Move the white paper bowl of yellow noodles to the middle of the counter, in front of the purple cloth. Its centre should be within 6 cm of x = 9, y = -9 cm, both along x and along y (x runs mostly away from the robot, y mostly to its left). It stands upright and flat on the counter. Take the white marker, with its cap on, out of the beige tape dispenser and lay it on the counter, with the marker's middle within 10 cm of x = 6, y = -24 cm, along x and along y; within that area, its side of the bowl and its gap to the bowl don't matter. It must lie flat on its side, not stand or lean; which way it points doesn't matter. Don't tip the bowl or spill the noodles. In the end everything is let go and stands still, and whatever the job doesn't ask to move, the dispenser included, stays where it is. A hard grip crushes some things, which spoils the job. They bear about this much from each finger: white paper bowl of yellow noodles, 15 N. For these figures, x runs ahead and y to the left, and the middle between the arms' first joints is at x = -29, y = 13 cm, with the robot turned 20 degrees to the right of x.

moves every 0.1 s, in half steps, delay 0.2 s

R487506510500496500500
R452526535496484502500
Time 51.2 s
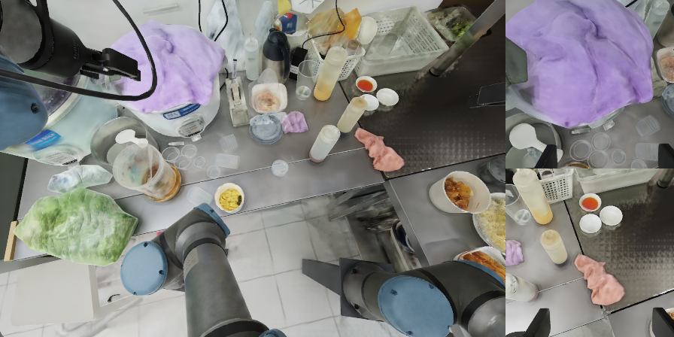C569 R608584317506587549599499490088 L427582338506587550600499491087

R398558570495466503500
R340590592491448504500
R287620597489434505500
R245644579487422506500
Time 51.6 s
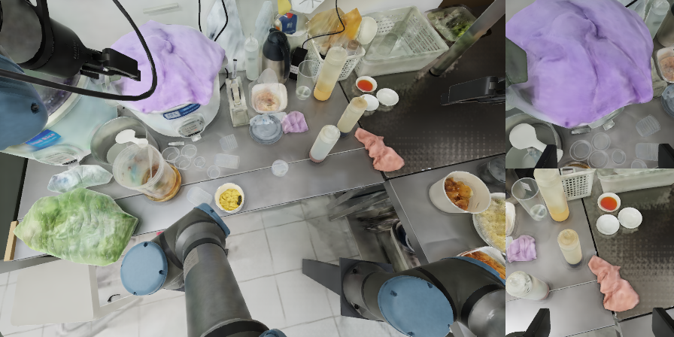C569 R596590325498588547600500504088 L427582338506587550600499491087

R330600542493448503500
R317608515493444503500
R283634489492434506500
R310618485491442504500
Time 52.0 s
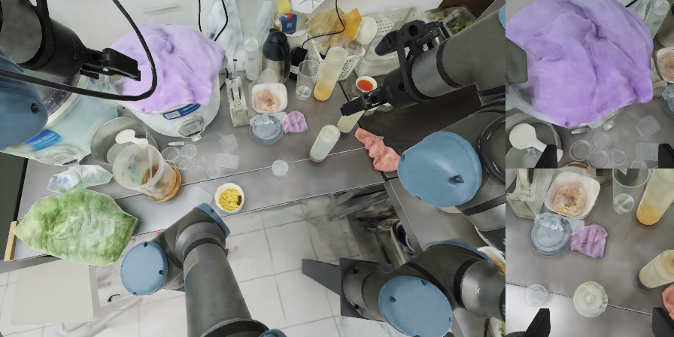C569 R558612338478590537590504543088 L427582338506587550600499491087

R323618457492444506500
R312630424492436506500
R339616429492446506500
R368600416493450503500
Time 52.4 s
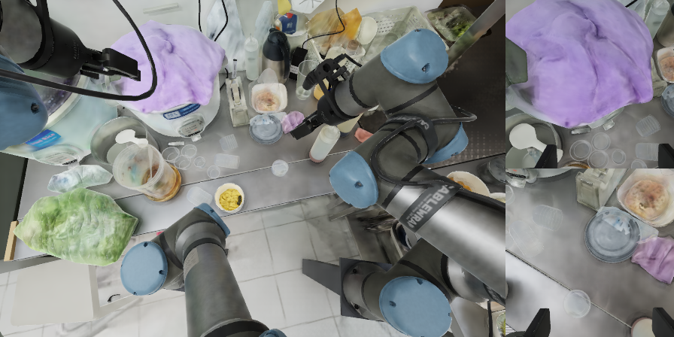C569 R523634333464591521568510573088 L427582338506587550600499491087

R377602401494450505500
R355626369492438506500
R404592393492454506500
R445556429495470503500
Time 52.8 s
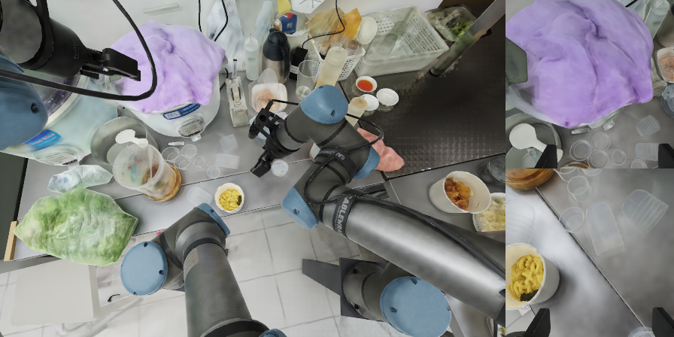C569 R495655315456590502536516592088 L427582338506587550600499491087

R479526468498488501500
R496508491
hold
hold
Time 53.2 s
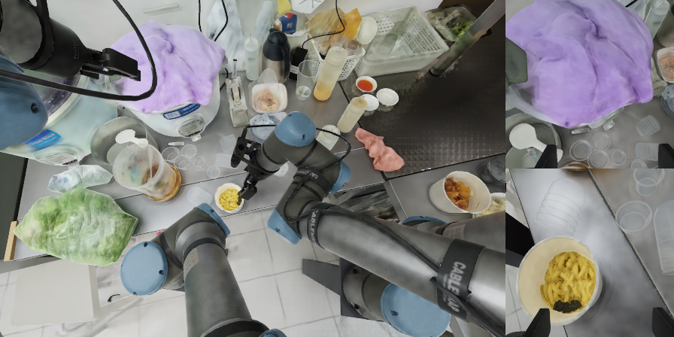C569 R485665304455589492520519596088 L427582338506587550600499491087

hold
hold
R490504502500500500460
R481508502500500500460
R475510503500500500460
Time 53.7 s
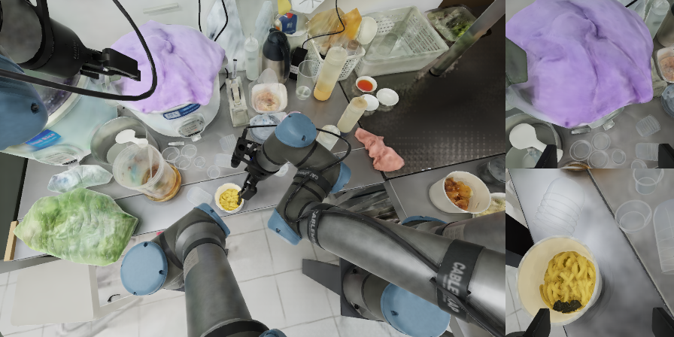C569 R485665303455589492520519596088 L427582338506587550600499491087

R475510503500500500460
R475512503500500500474
R475514503500500500483
R478516501500500500495
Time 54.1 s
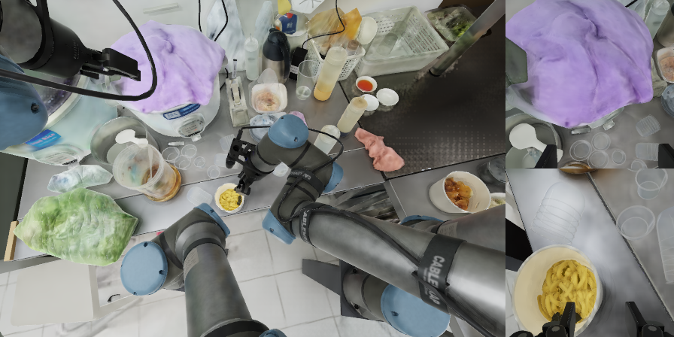C569 R481667304455589492520519596041 L427582338506587550600499491087

R480518500
R484520499
R487522500
R488520499
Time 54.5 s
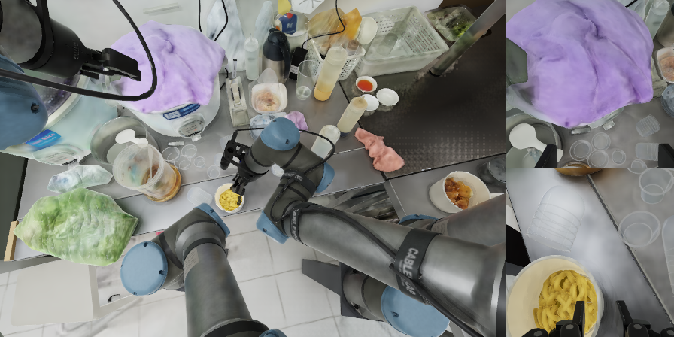C569 R477670304455589492520519596030 L427582338506587550600499491087

R488520499
R493512499500500500479
R496506500500500500479
R498502501500500500479
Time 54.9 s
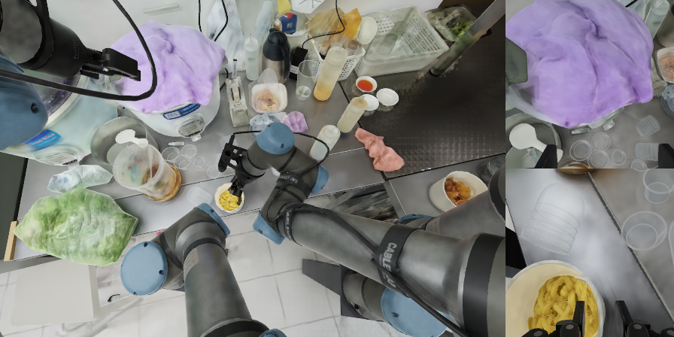C569 R475674304455589492520519596030 L427582338506587550600499491087

R498502501500500500494
R500502504493500503500
R501500506486500504500
R502500510482500504500
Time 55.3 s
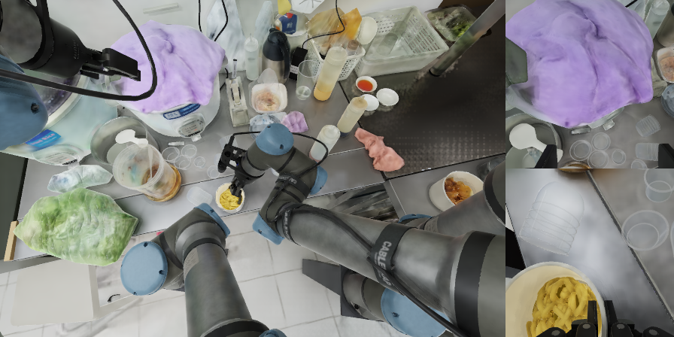C569 R475674304455589491520520596009 L427582338506587550600499491087

R502500508481500502500
R501494506488500503500
R499488503
R501472502
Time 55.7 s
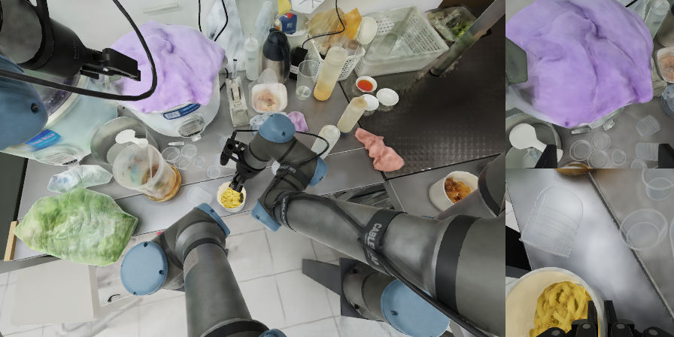C569 R475674305453586482520530593009 L427582338506587550600499491087

R501458502
R503438505
R506430508
R513430514
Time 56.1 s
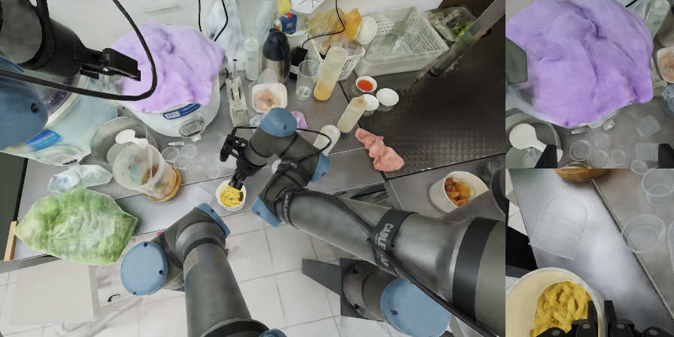C569 R475669305453586481519531593009 L427582338506587549600499491087

R516436515
R510462511
R503482505
hold
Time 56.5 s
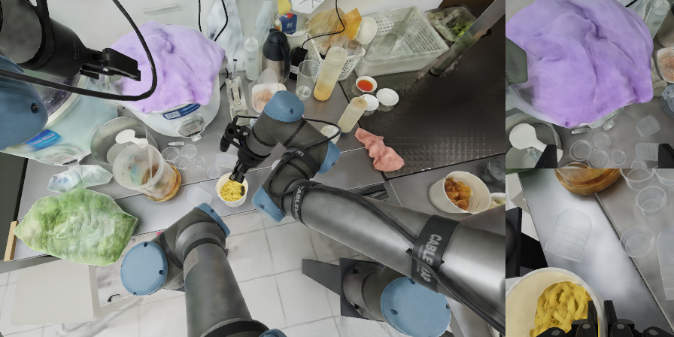C569 R478658307453586481519531593009 L427582338506587549600499491087

hold
R504500509
R517502532502496499500
R538508564503494496500
R561510593505492496500
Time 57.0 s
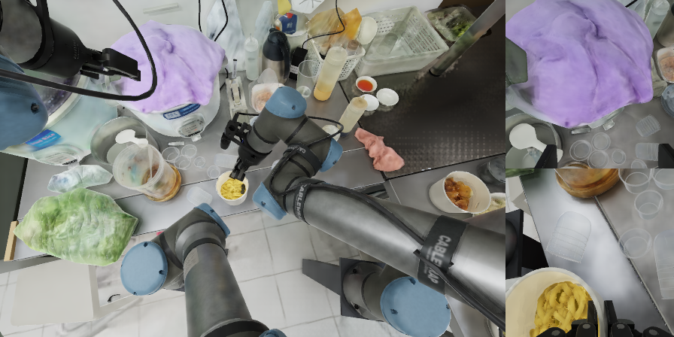C569 R478657308452586481519531593009 L427582338506587549600499491087

R584514613505492496500
R604514624505488496500
R621516627503488496500
R632514622502488499500
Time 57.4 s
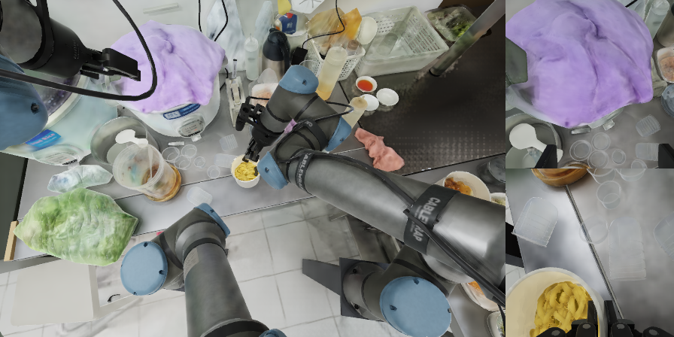C569 R490659326456588481515528595009 L427582338506587549600499491087

R637514608501488502500
R632512593499488503500
R618510573499490503500
R593506554499494503500
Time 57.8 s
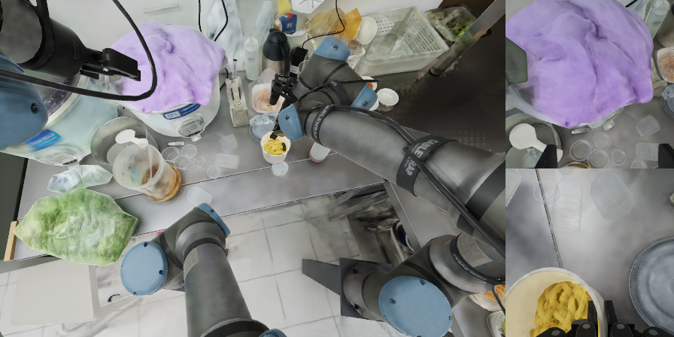C569 R514661347457588479507527596009 L427582338506587549600499491087

R560504529
R526502512
R505502502
hold
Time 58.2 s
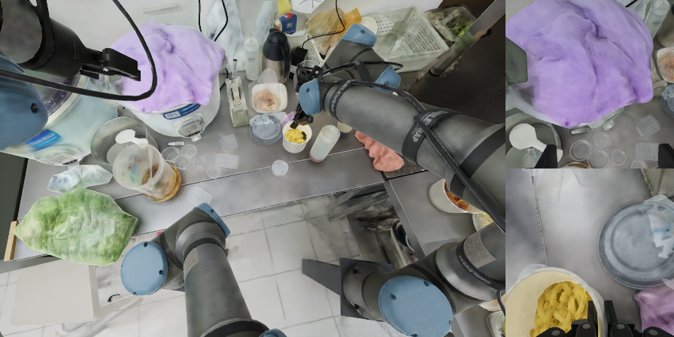C569 R530662356457587477503527596009 L427582338506587549600499491087

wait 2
R500512500
R500524500
R502532499
R502532499
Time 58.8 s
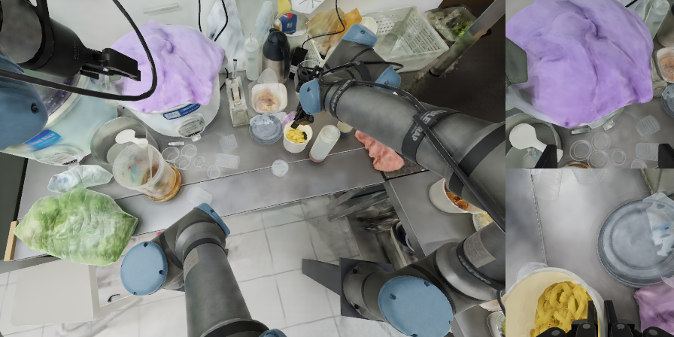C569 R530663357457587477503527596009 L427582338506587549600499491087

R502532499
R500532500
R501532497
R502530499
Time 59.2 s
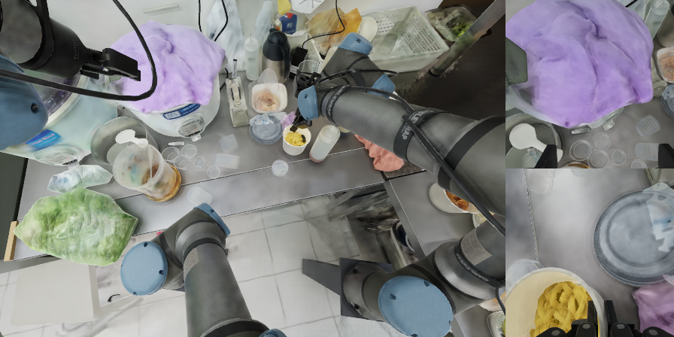C569 R530669357457587477503527596009 L427582338506587549600499491087

R501524497
R500518500
R501510497503498501500
R501506497
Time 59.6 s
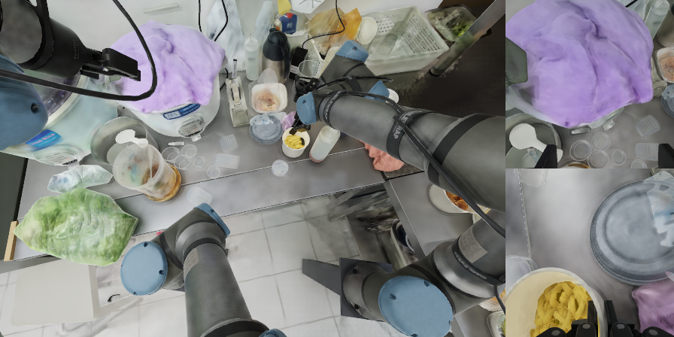C569 R530673357457587477503527596009 L427582338506587549600499491087

R500502496504500500525
R500500496506500499525
R500500496506500499525
R501498497506500499513
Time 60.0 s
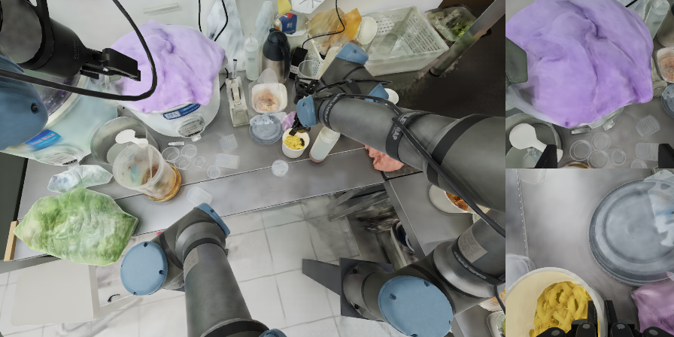C569 R530675356457588479503525597015 L427582338506587549600499491087

R504482498
R504466500
R502434510501504502500
R499414521501510506500
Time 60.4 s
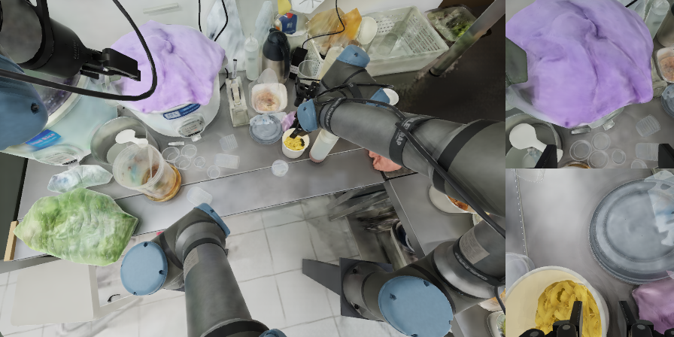C569 R530673356457588481503522597034 L427582338506587549600499491087

R478414539501524513500
R462430551503534516500
R450442559504540518500
R450442559502540519500
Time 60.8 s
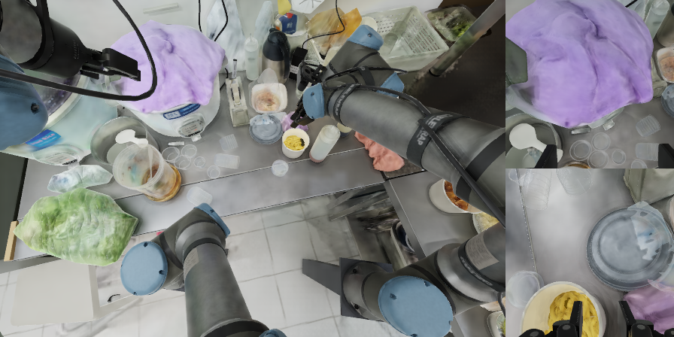C569 R528660361451586486511522597034 L427582338506587549600499491087

R450440559503540521500
R448444559503540521500
R447446558502540519500
R449448557500540520500
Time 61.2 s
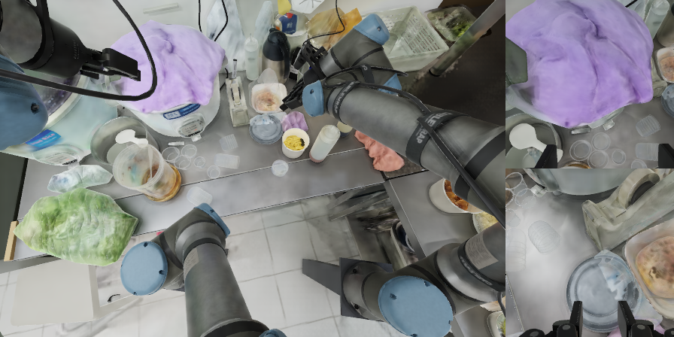C569 R519649372439579502533523591034 L427582338506587549600499491087

R449444557502540519500
R450446559502540519500
R449446557502538519500
R450446559502538519500
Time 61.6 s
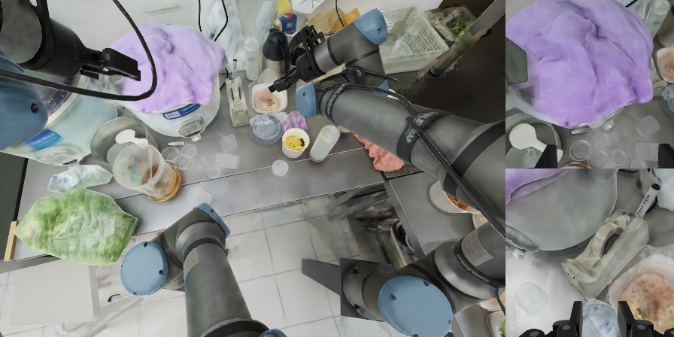C569 R510639383433571520553527581034 L427582338506587549600499491087

R456452552501536517500
R459458545502532514500
R479476525502518508500
R490490511502506504500
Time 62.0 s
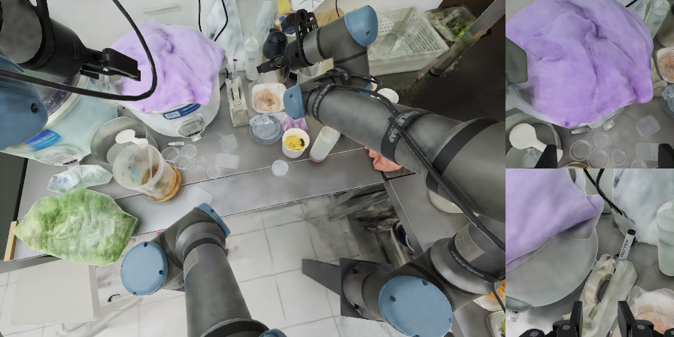C569 R501629393432563537567533566034 L427582338506587549600499491087

hold
hold
hold
hold
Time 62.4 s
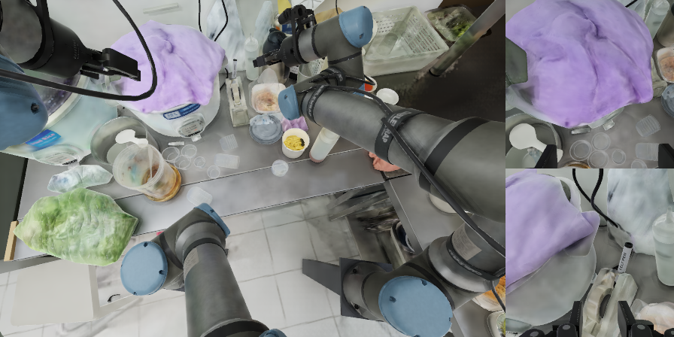C569 R499627395432561541569535563034 L427582338506587549600499491087

R492512515500504500500
R468540555500510504500
R439582601500520509500
R419618628501526513500
R414636624501528513500
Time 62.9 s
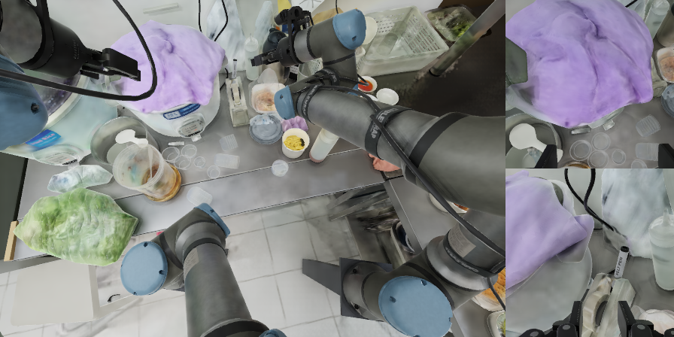C569 R496631401433560544571536560034 L427582338506587549600499491087

R427628598501524513500
R452592562501518511500
R479544525500508504500
R494512505
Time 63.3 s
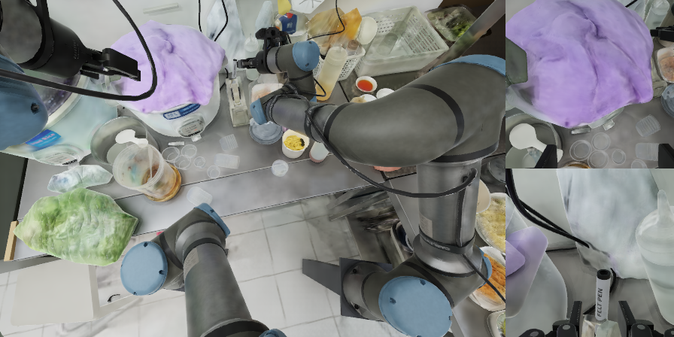C569 R482654422437554556577541549034 L427582338506587549600499491087

hold
R497496499
hold
hold
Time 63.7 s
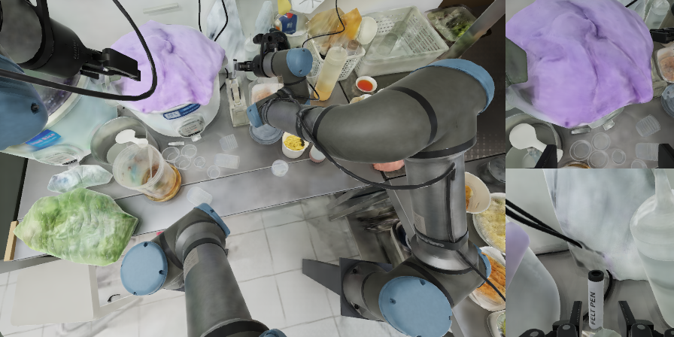C569 R480657424437553557578542547034 L427582338506587549600499491087

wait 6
R494506505
R485512511
R479518516
R479524516
R481524516
R482524517
R483522517
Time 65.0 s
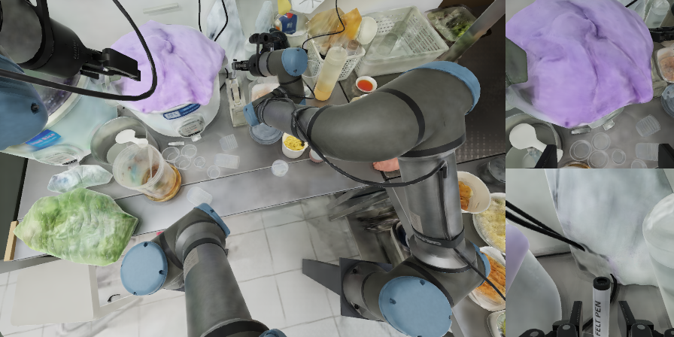C569 R476659427437553557578542547034 L427582338506587549600499491087

R483522517
R489516510
R494512505
R498508501500500500466
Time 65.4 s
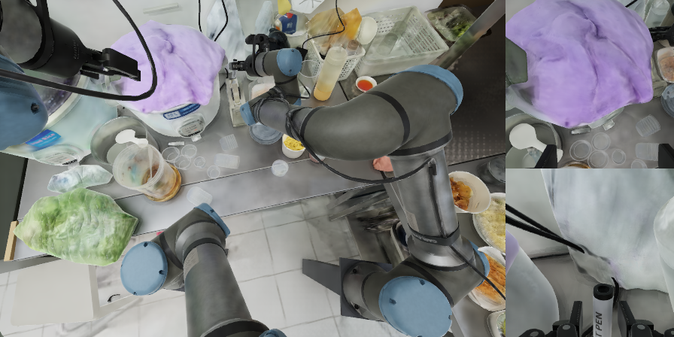C569 R473662430437553557578542547034 L427582338506587550600499491087

R501508502500500500466
R501508502500500500466
R501508502498500501481
R500508500498500501483
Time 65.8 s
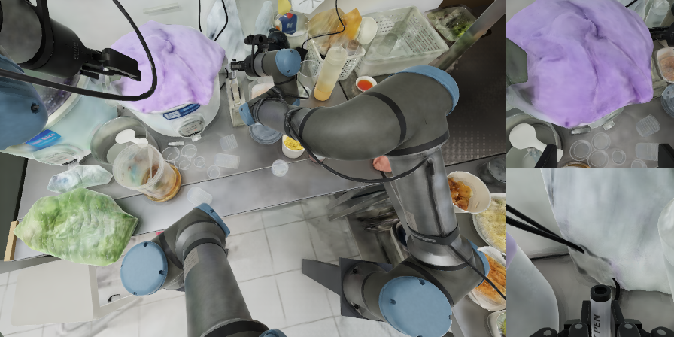C569 R473662430437553557578542547018 L427582338506587550600499491087

R500508500500500500483
R502500504499502498483
R503492507
R508474518498506496490
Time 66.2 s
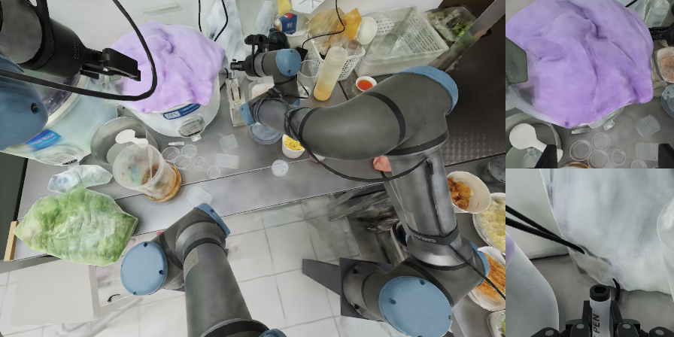C569 R472662430437552557577542547017 L427582338506587550600499491087

R512456525500508496490
R513452527498514492490
R509462520498516490490
R507470515498520490490
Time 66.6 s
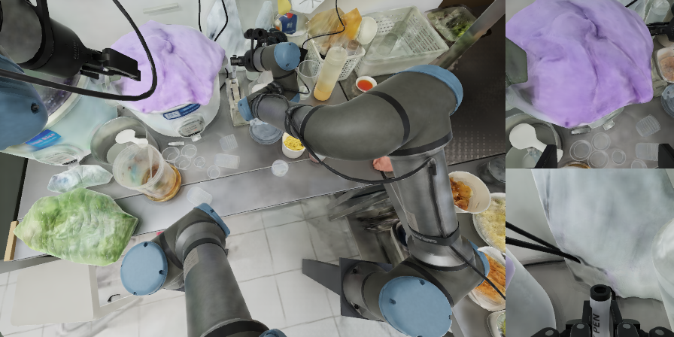C569 R474658433440555559580541544017 L427582338506587550600499491087

R505470515498518490490
R505468515498518490490
R506466517498518490490
R508456523498516492490
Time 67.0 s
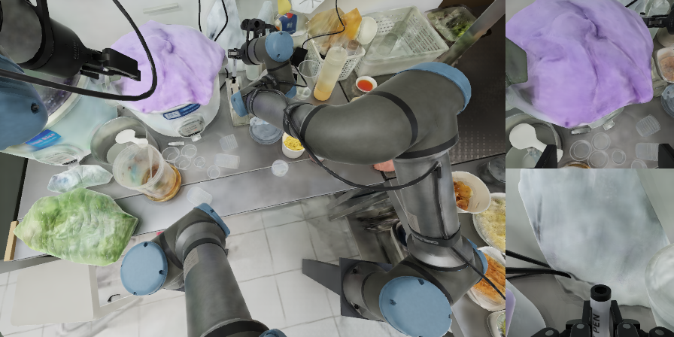C569 R475654436451560563587536533017 L427582338506587550600499491087

R509446529498514492490
R510432517499508494490
R512426503500506496490
R527418472495498494490
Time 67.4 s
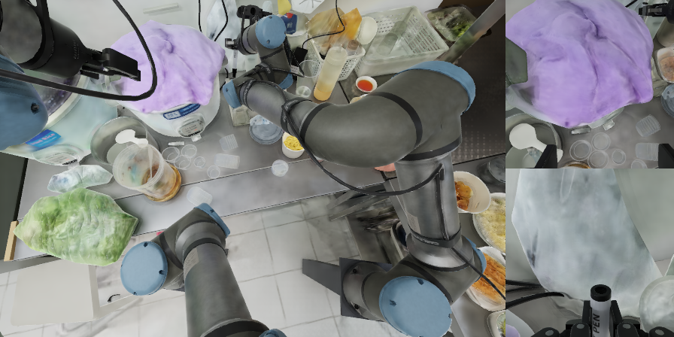C569 R476647440461564567592531524017 L427582338506587550600499491087

R541414450489492490490
R558414426481482482490
R566420419476480478490
R570422414475478474490
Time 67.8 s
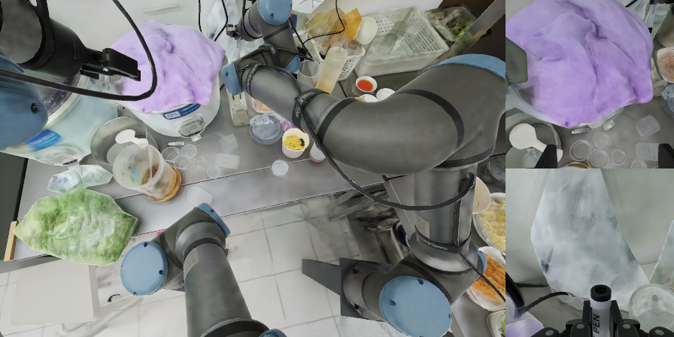C569 R482633434464569562593527524017 L427582338506587550600499491087

R569422415475478474490
R569422415476478476490
R569422415476478476490
R570422414476478476490
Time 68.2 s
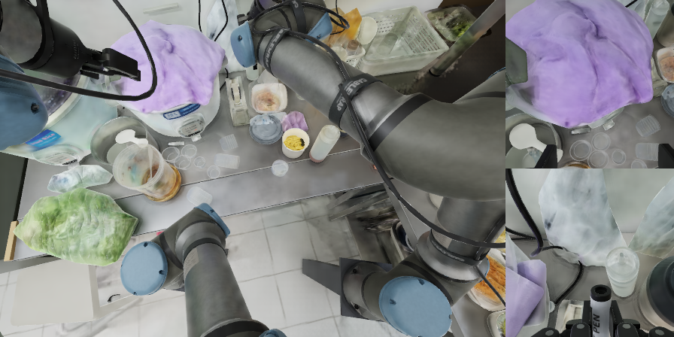C569 R494619419469584544593516534017 L427582338506587550600499491087

R569420417476478476490
R569422415476478476490
R569424417476478476490
R560432426479480479490
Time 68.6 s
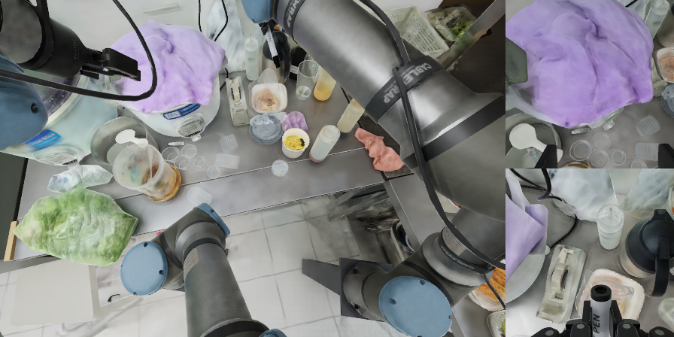C569 R507606403478594526589508545017 L427582338506587550600499491087

R554438435482484480490
R531464463490490489490
R513482485496496495490
hold
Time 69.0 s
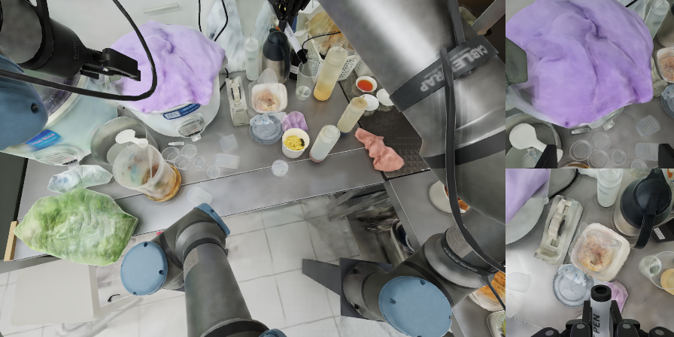C569 R517594389489599510584503554017 L427582338506587550600499491087

R501496502
hold
hold
hold
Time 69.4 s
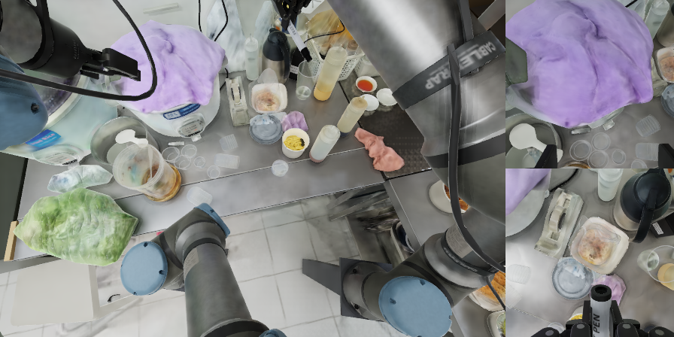C569 R518593388490599509583503555017 L427582338506587550600499491087

hold
R505514502
R521552501497496495490
R543606498492492488490
R568650490488488484490
R588686477484486481490
R608708456481484478490
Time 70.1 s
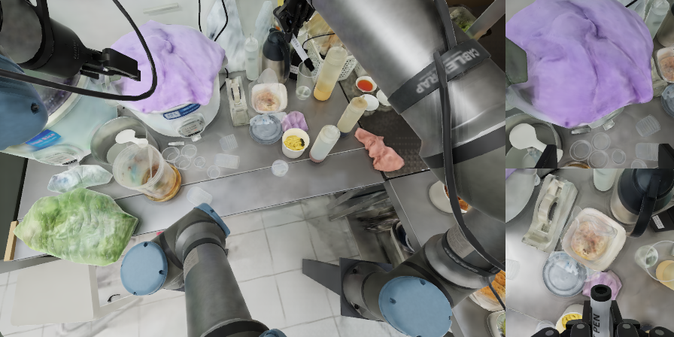C569 R523606389494600506582501558017 L427582338506587550600499491087

R620712435480482476490
R627704417479482479490
R622682408479482483490
R610652405481484487490
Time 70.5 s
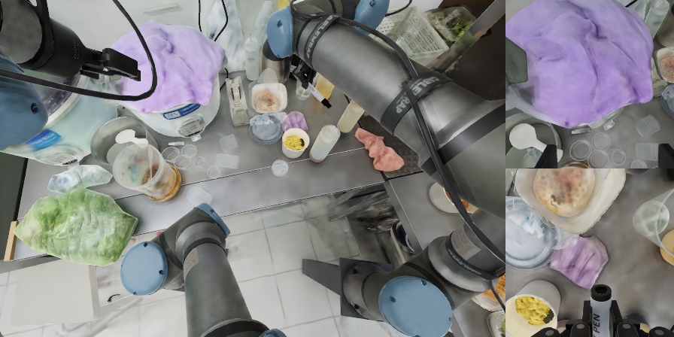C569 R543644380508599494575498566017 L427582338506587550600499491087

R587612417484488490490
R555568443490492493490
R525526477496496497490
R506504495
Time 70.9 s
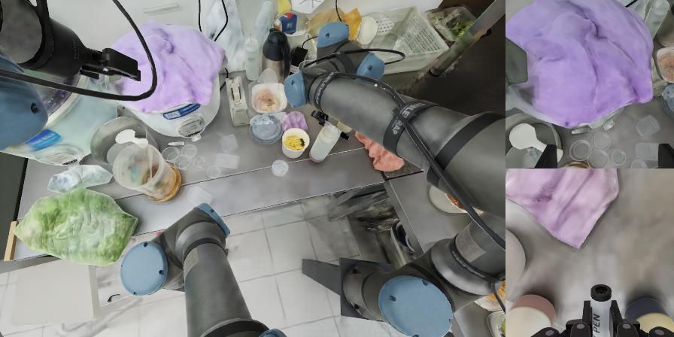C569 R561671364518597483569500573017 L427582338506587550600499491087

hold
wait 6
R500512500
R500522500
R500532500
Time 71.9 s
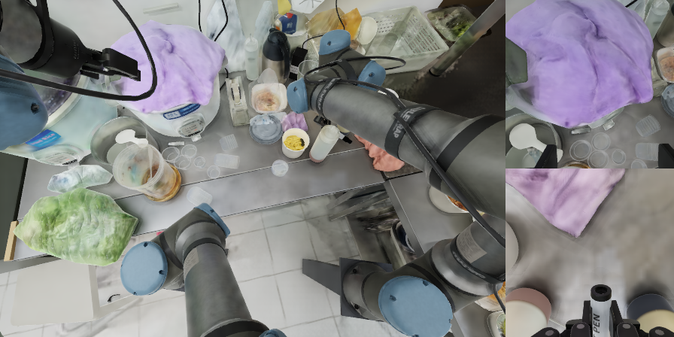C569 R563673362519597483568500574017 L427582338506587550600499491087

R500534500
R500534500
R499534498
R501534497
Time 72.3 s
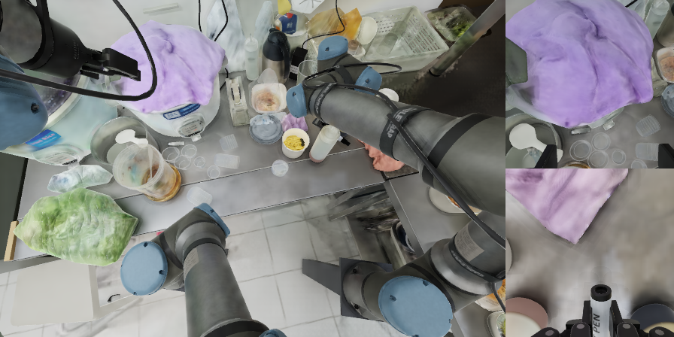C569 R563678362518597483568500574017 L427582338506587550600499491087

R501534497
R500526500
R500520500
R500512500
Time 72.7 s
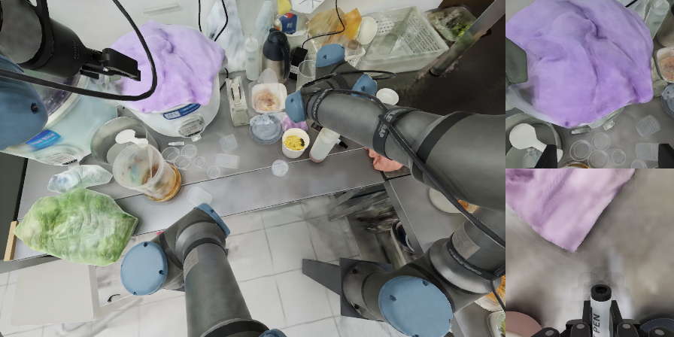C569 R563683362518597483568500574017 L427582338506587550600499491087

R499508498
R501506497499500498520
R501506497499500498520
R500506500499500498520
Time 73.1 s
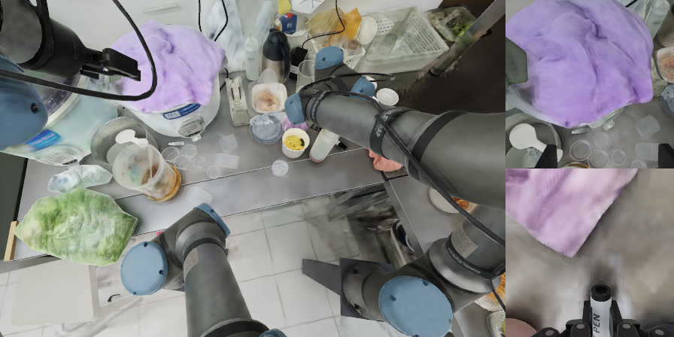C569 R563685362518597483568500574017 L427582338506587550600499491087

R499506498498500501512
R500488500
R500472500
R501440502
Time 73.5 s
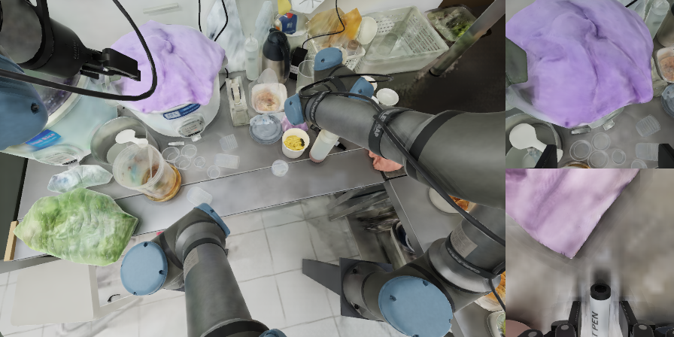C569 R563686362519597482568500574036 L427582338506587550600499491087

R499418503
R497390504
R497380504
R494374507
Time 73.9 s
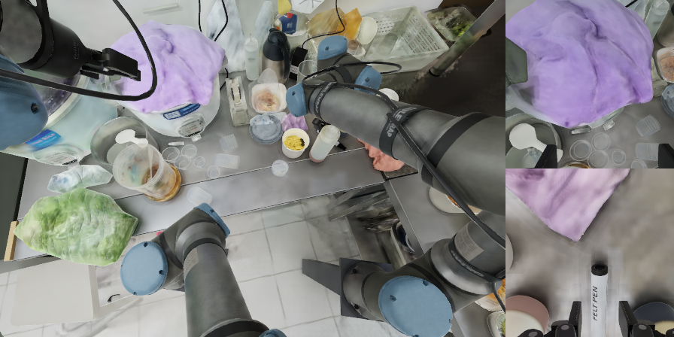C569 R563675362519597482568501574036 L427582338506587550600499491087

R489376510
R487376510502500499540
R489376510502500499540
R493378508500500500540
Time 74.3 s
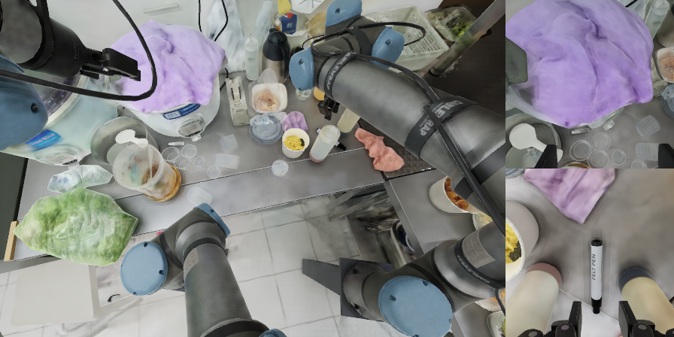C569 R562652363519597482568501574036 L427582338506587550600499491087

R494380505500500500539
R495402503500500500526
R495422503503500501514
R496458502
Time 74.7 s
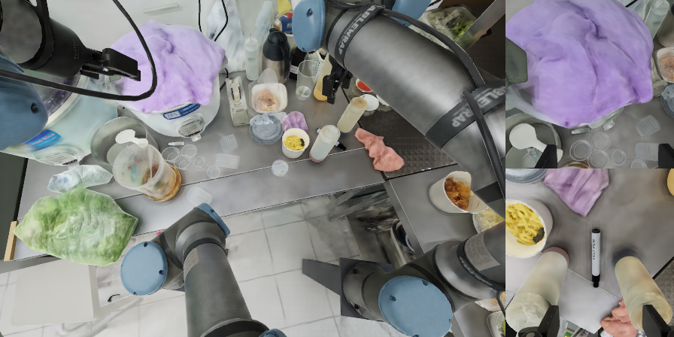C569 R561631364519596482568501574080 L427582338506587550600499491087

R498480501
hold
hold
hold
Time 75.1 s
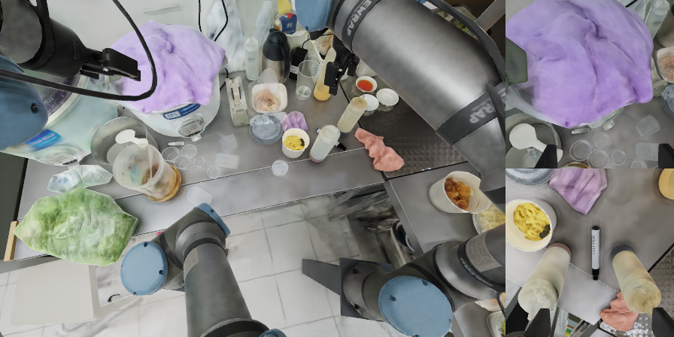C569 R560624364519597483568500574088 L427582338506587550600499491087

hold
hold
hold
hold
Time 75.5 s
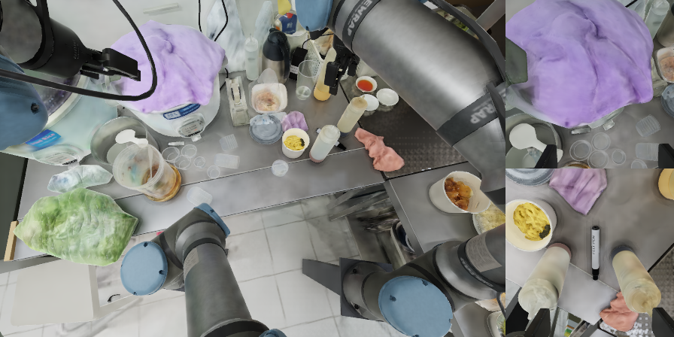C569 R560623364519597483568500574088 L427582338506587550600499491087

hold
hold
hold
hold
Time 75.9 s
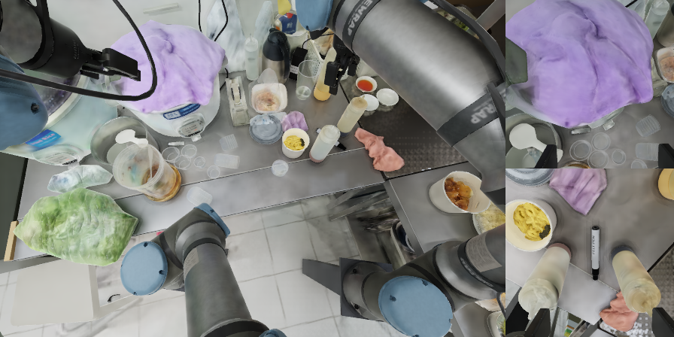C569 R560623364519597483568500574088 L427582338506587550600499491087

hold
hold
hold
hold
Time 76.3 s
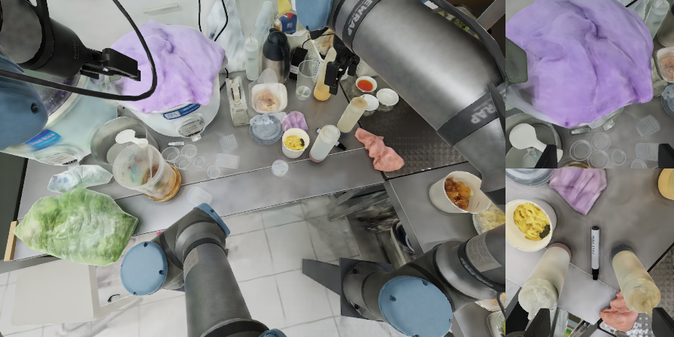C569 R560623364519597483568500574088 L427582338506587550600499491087

done
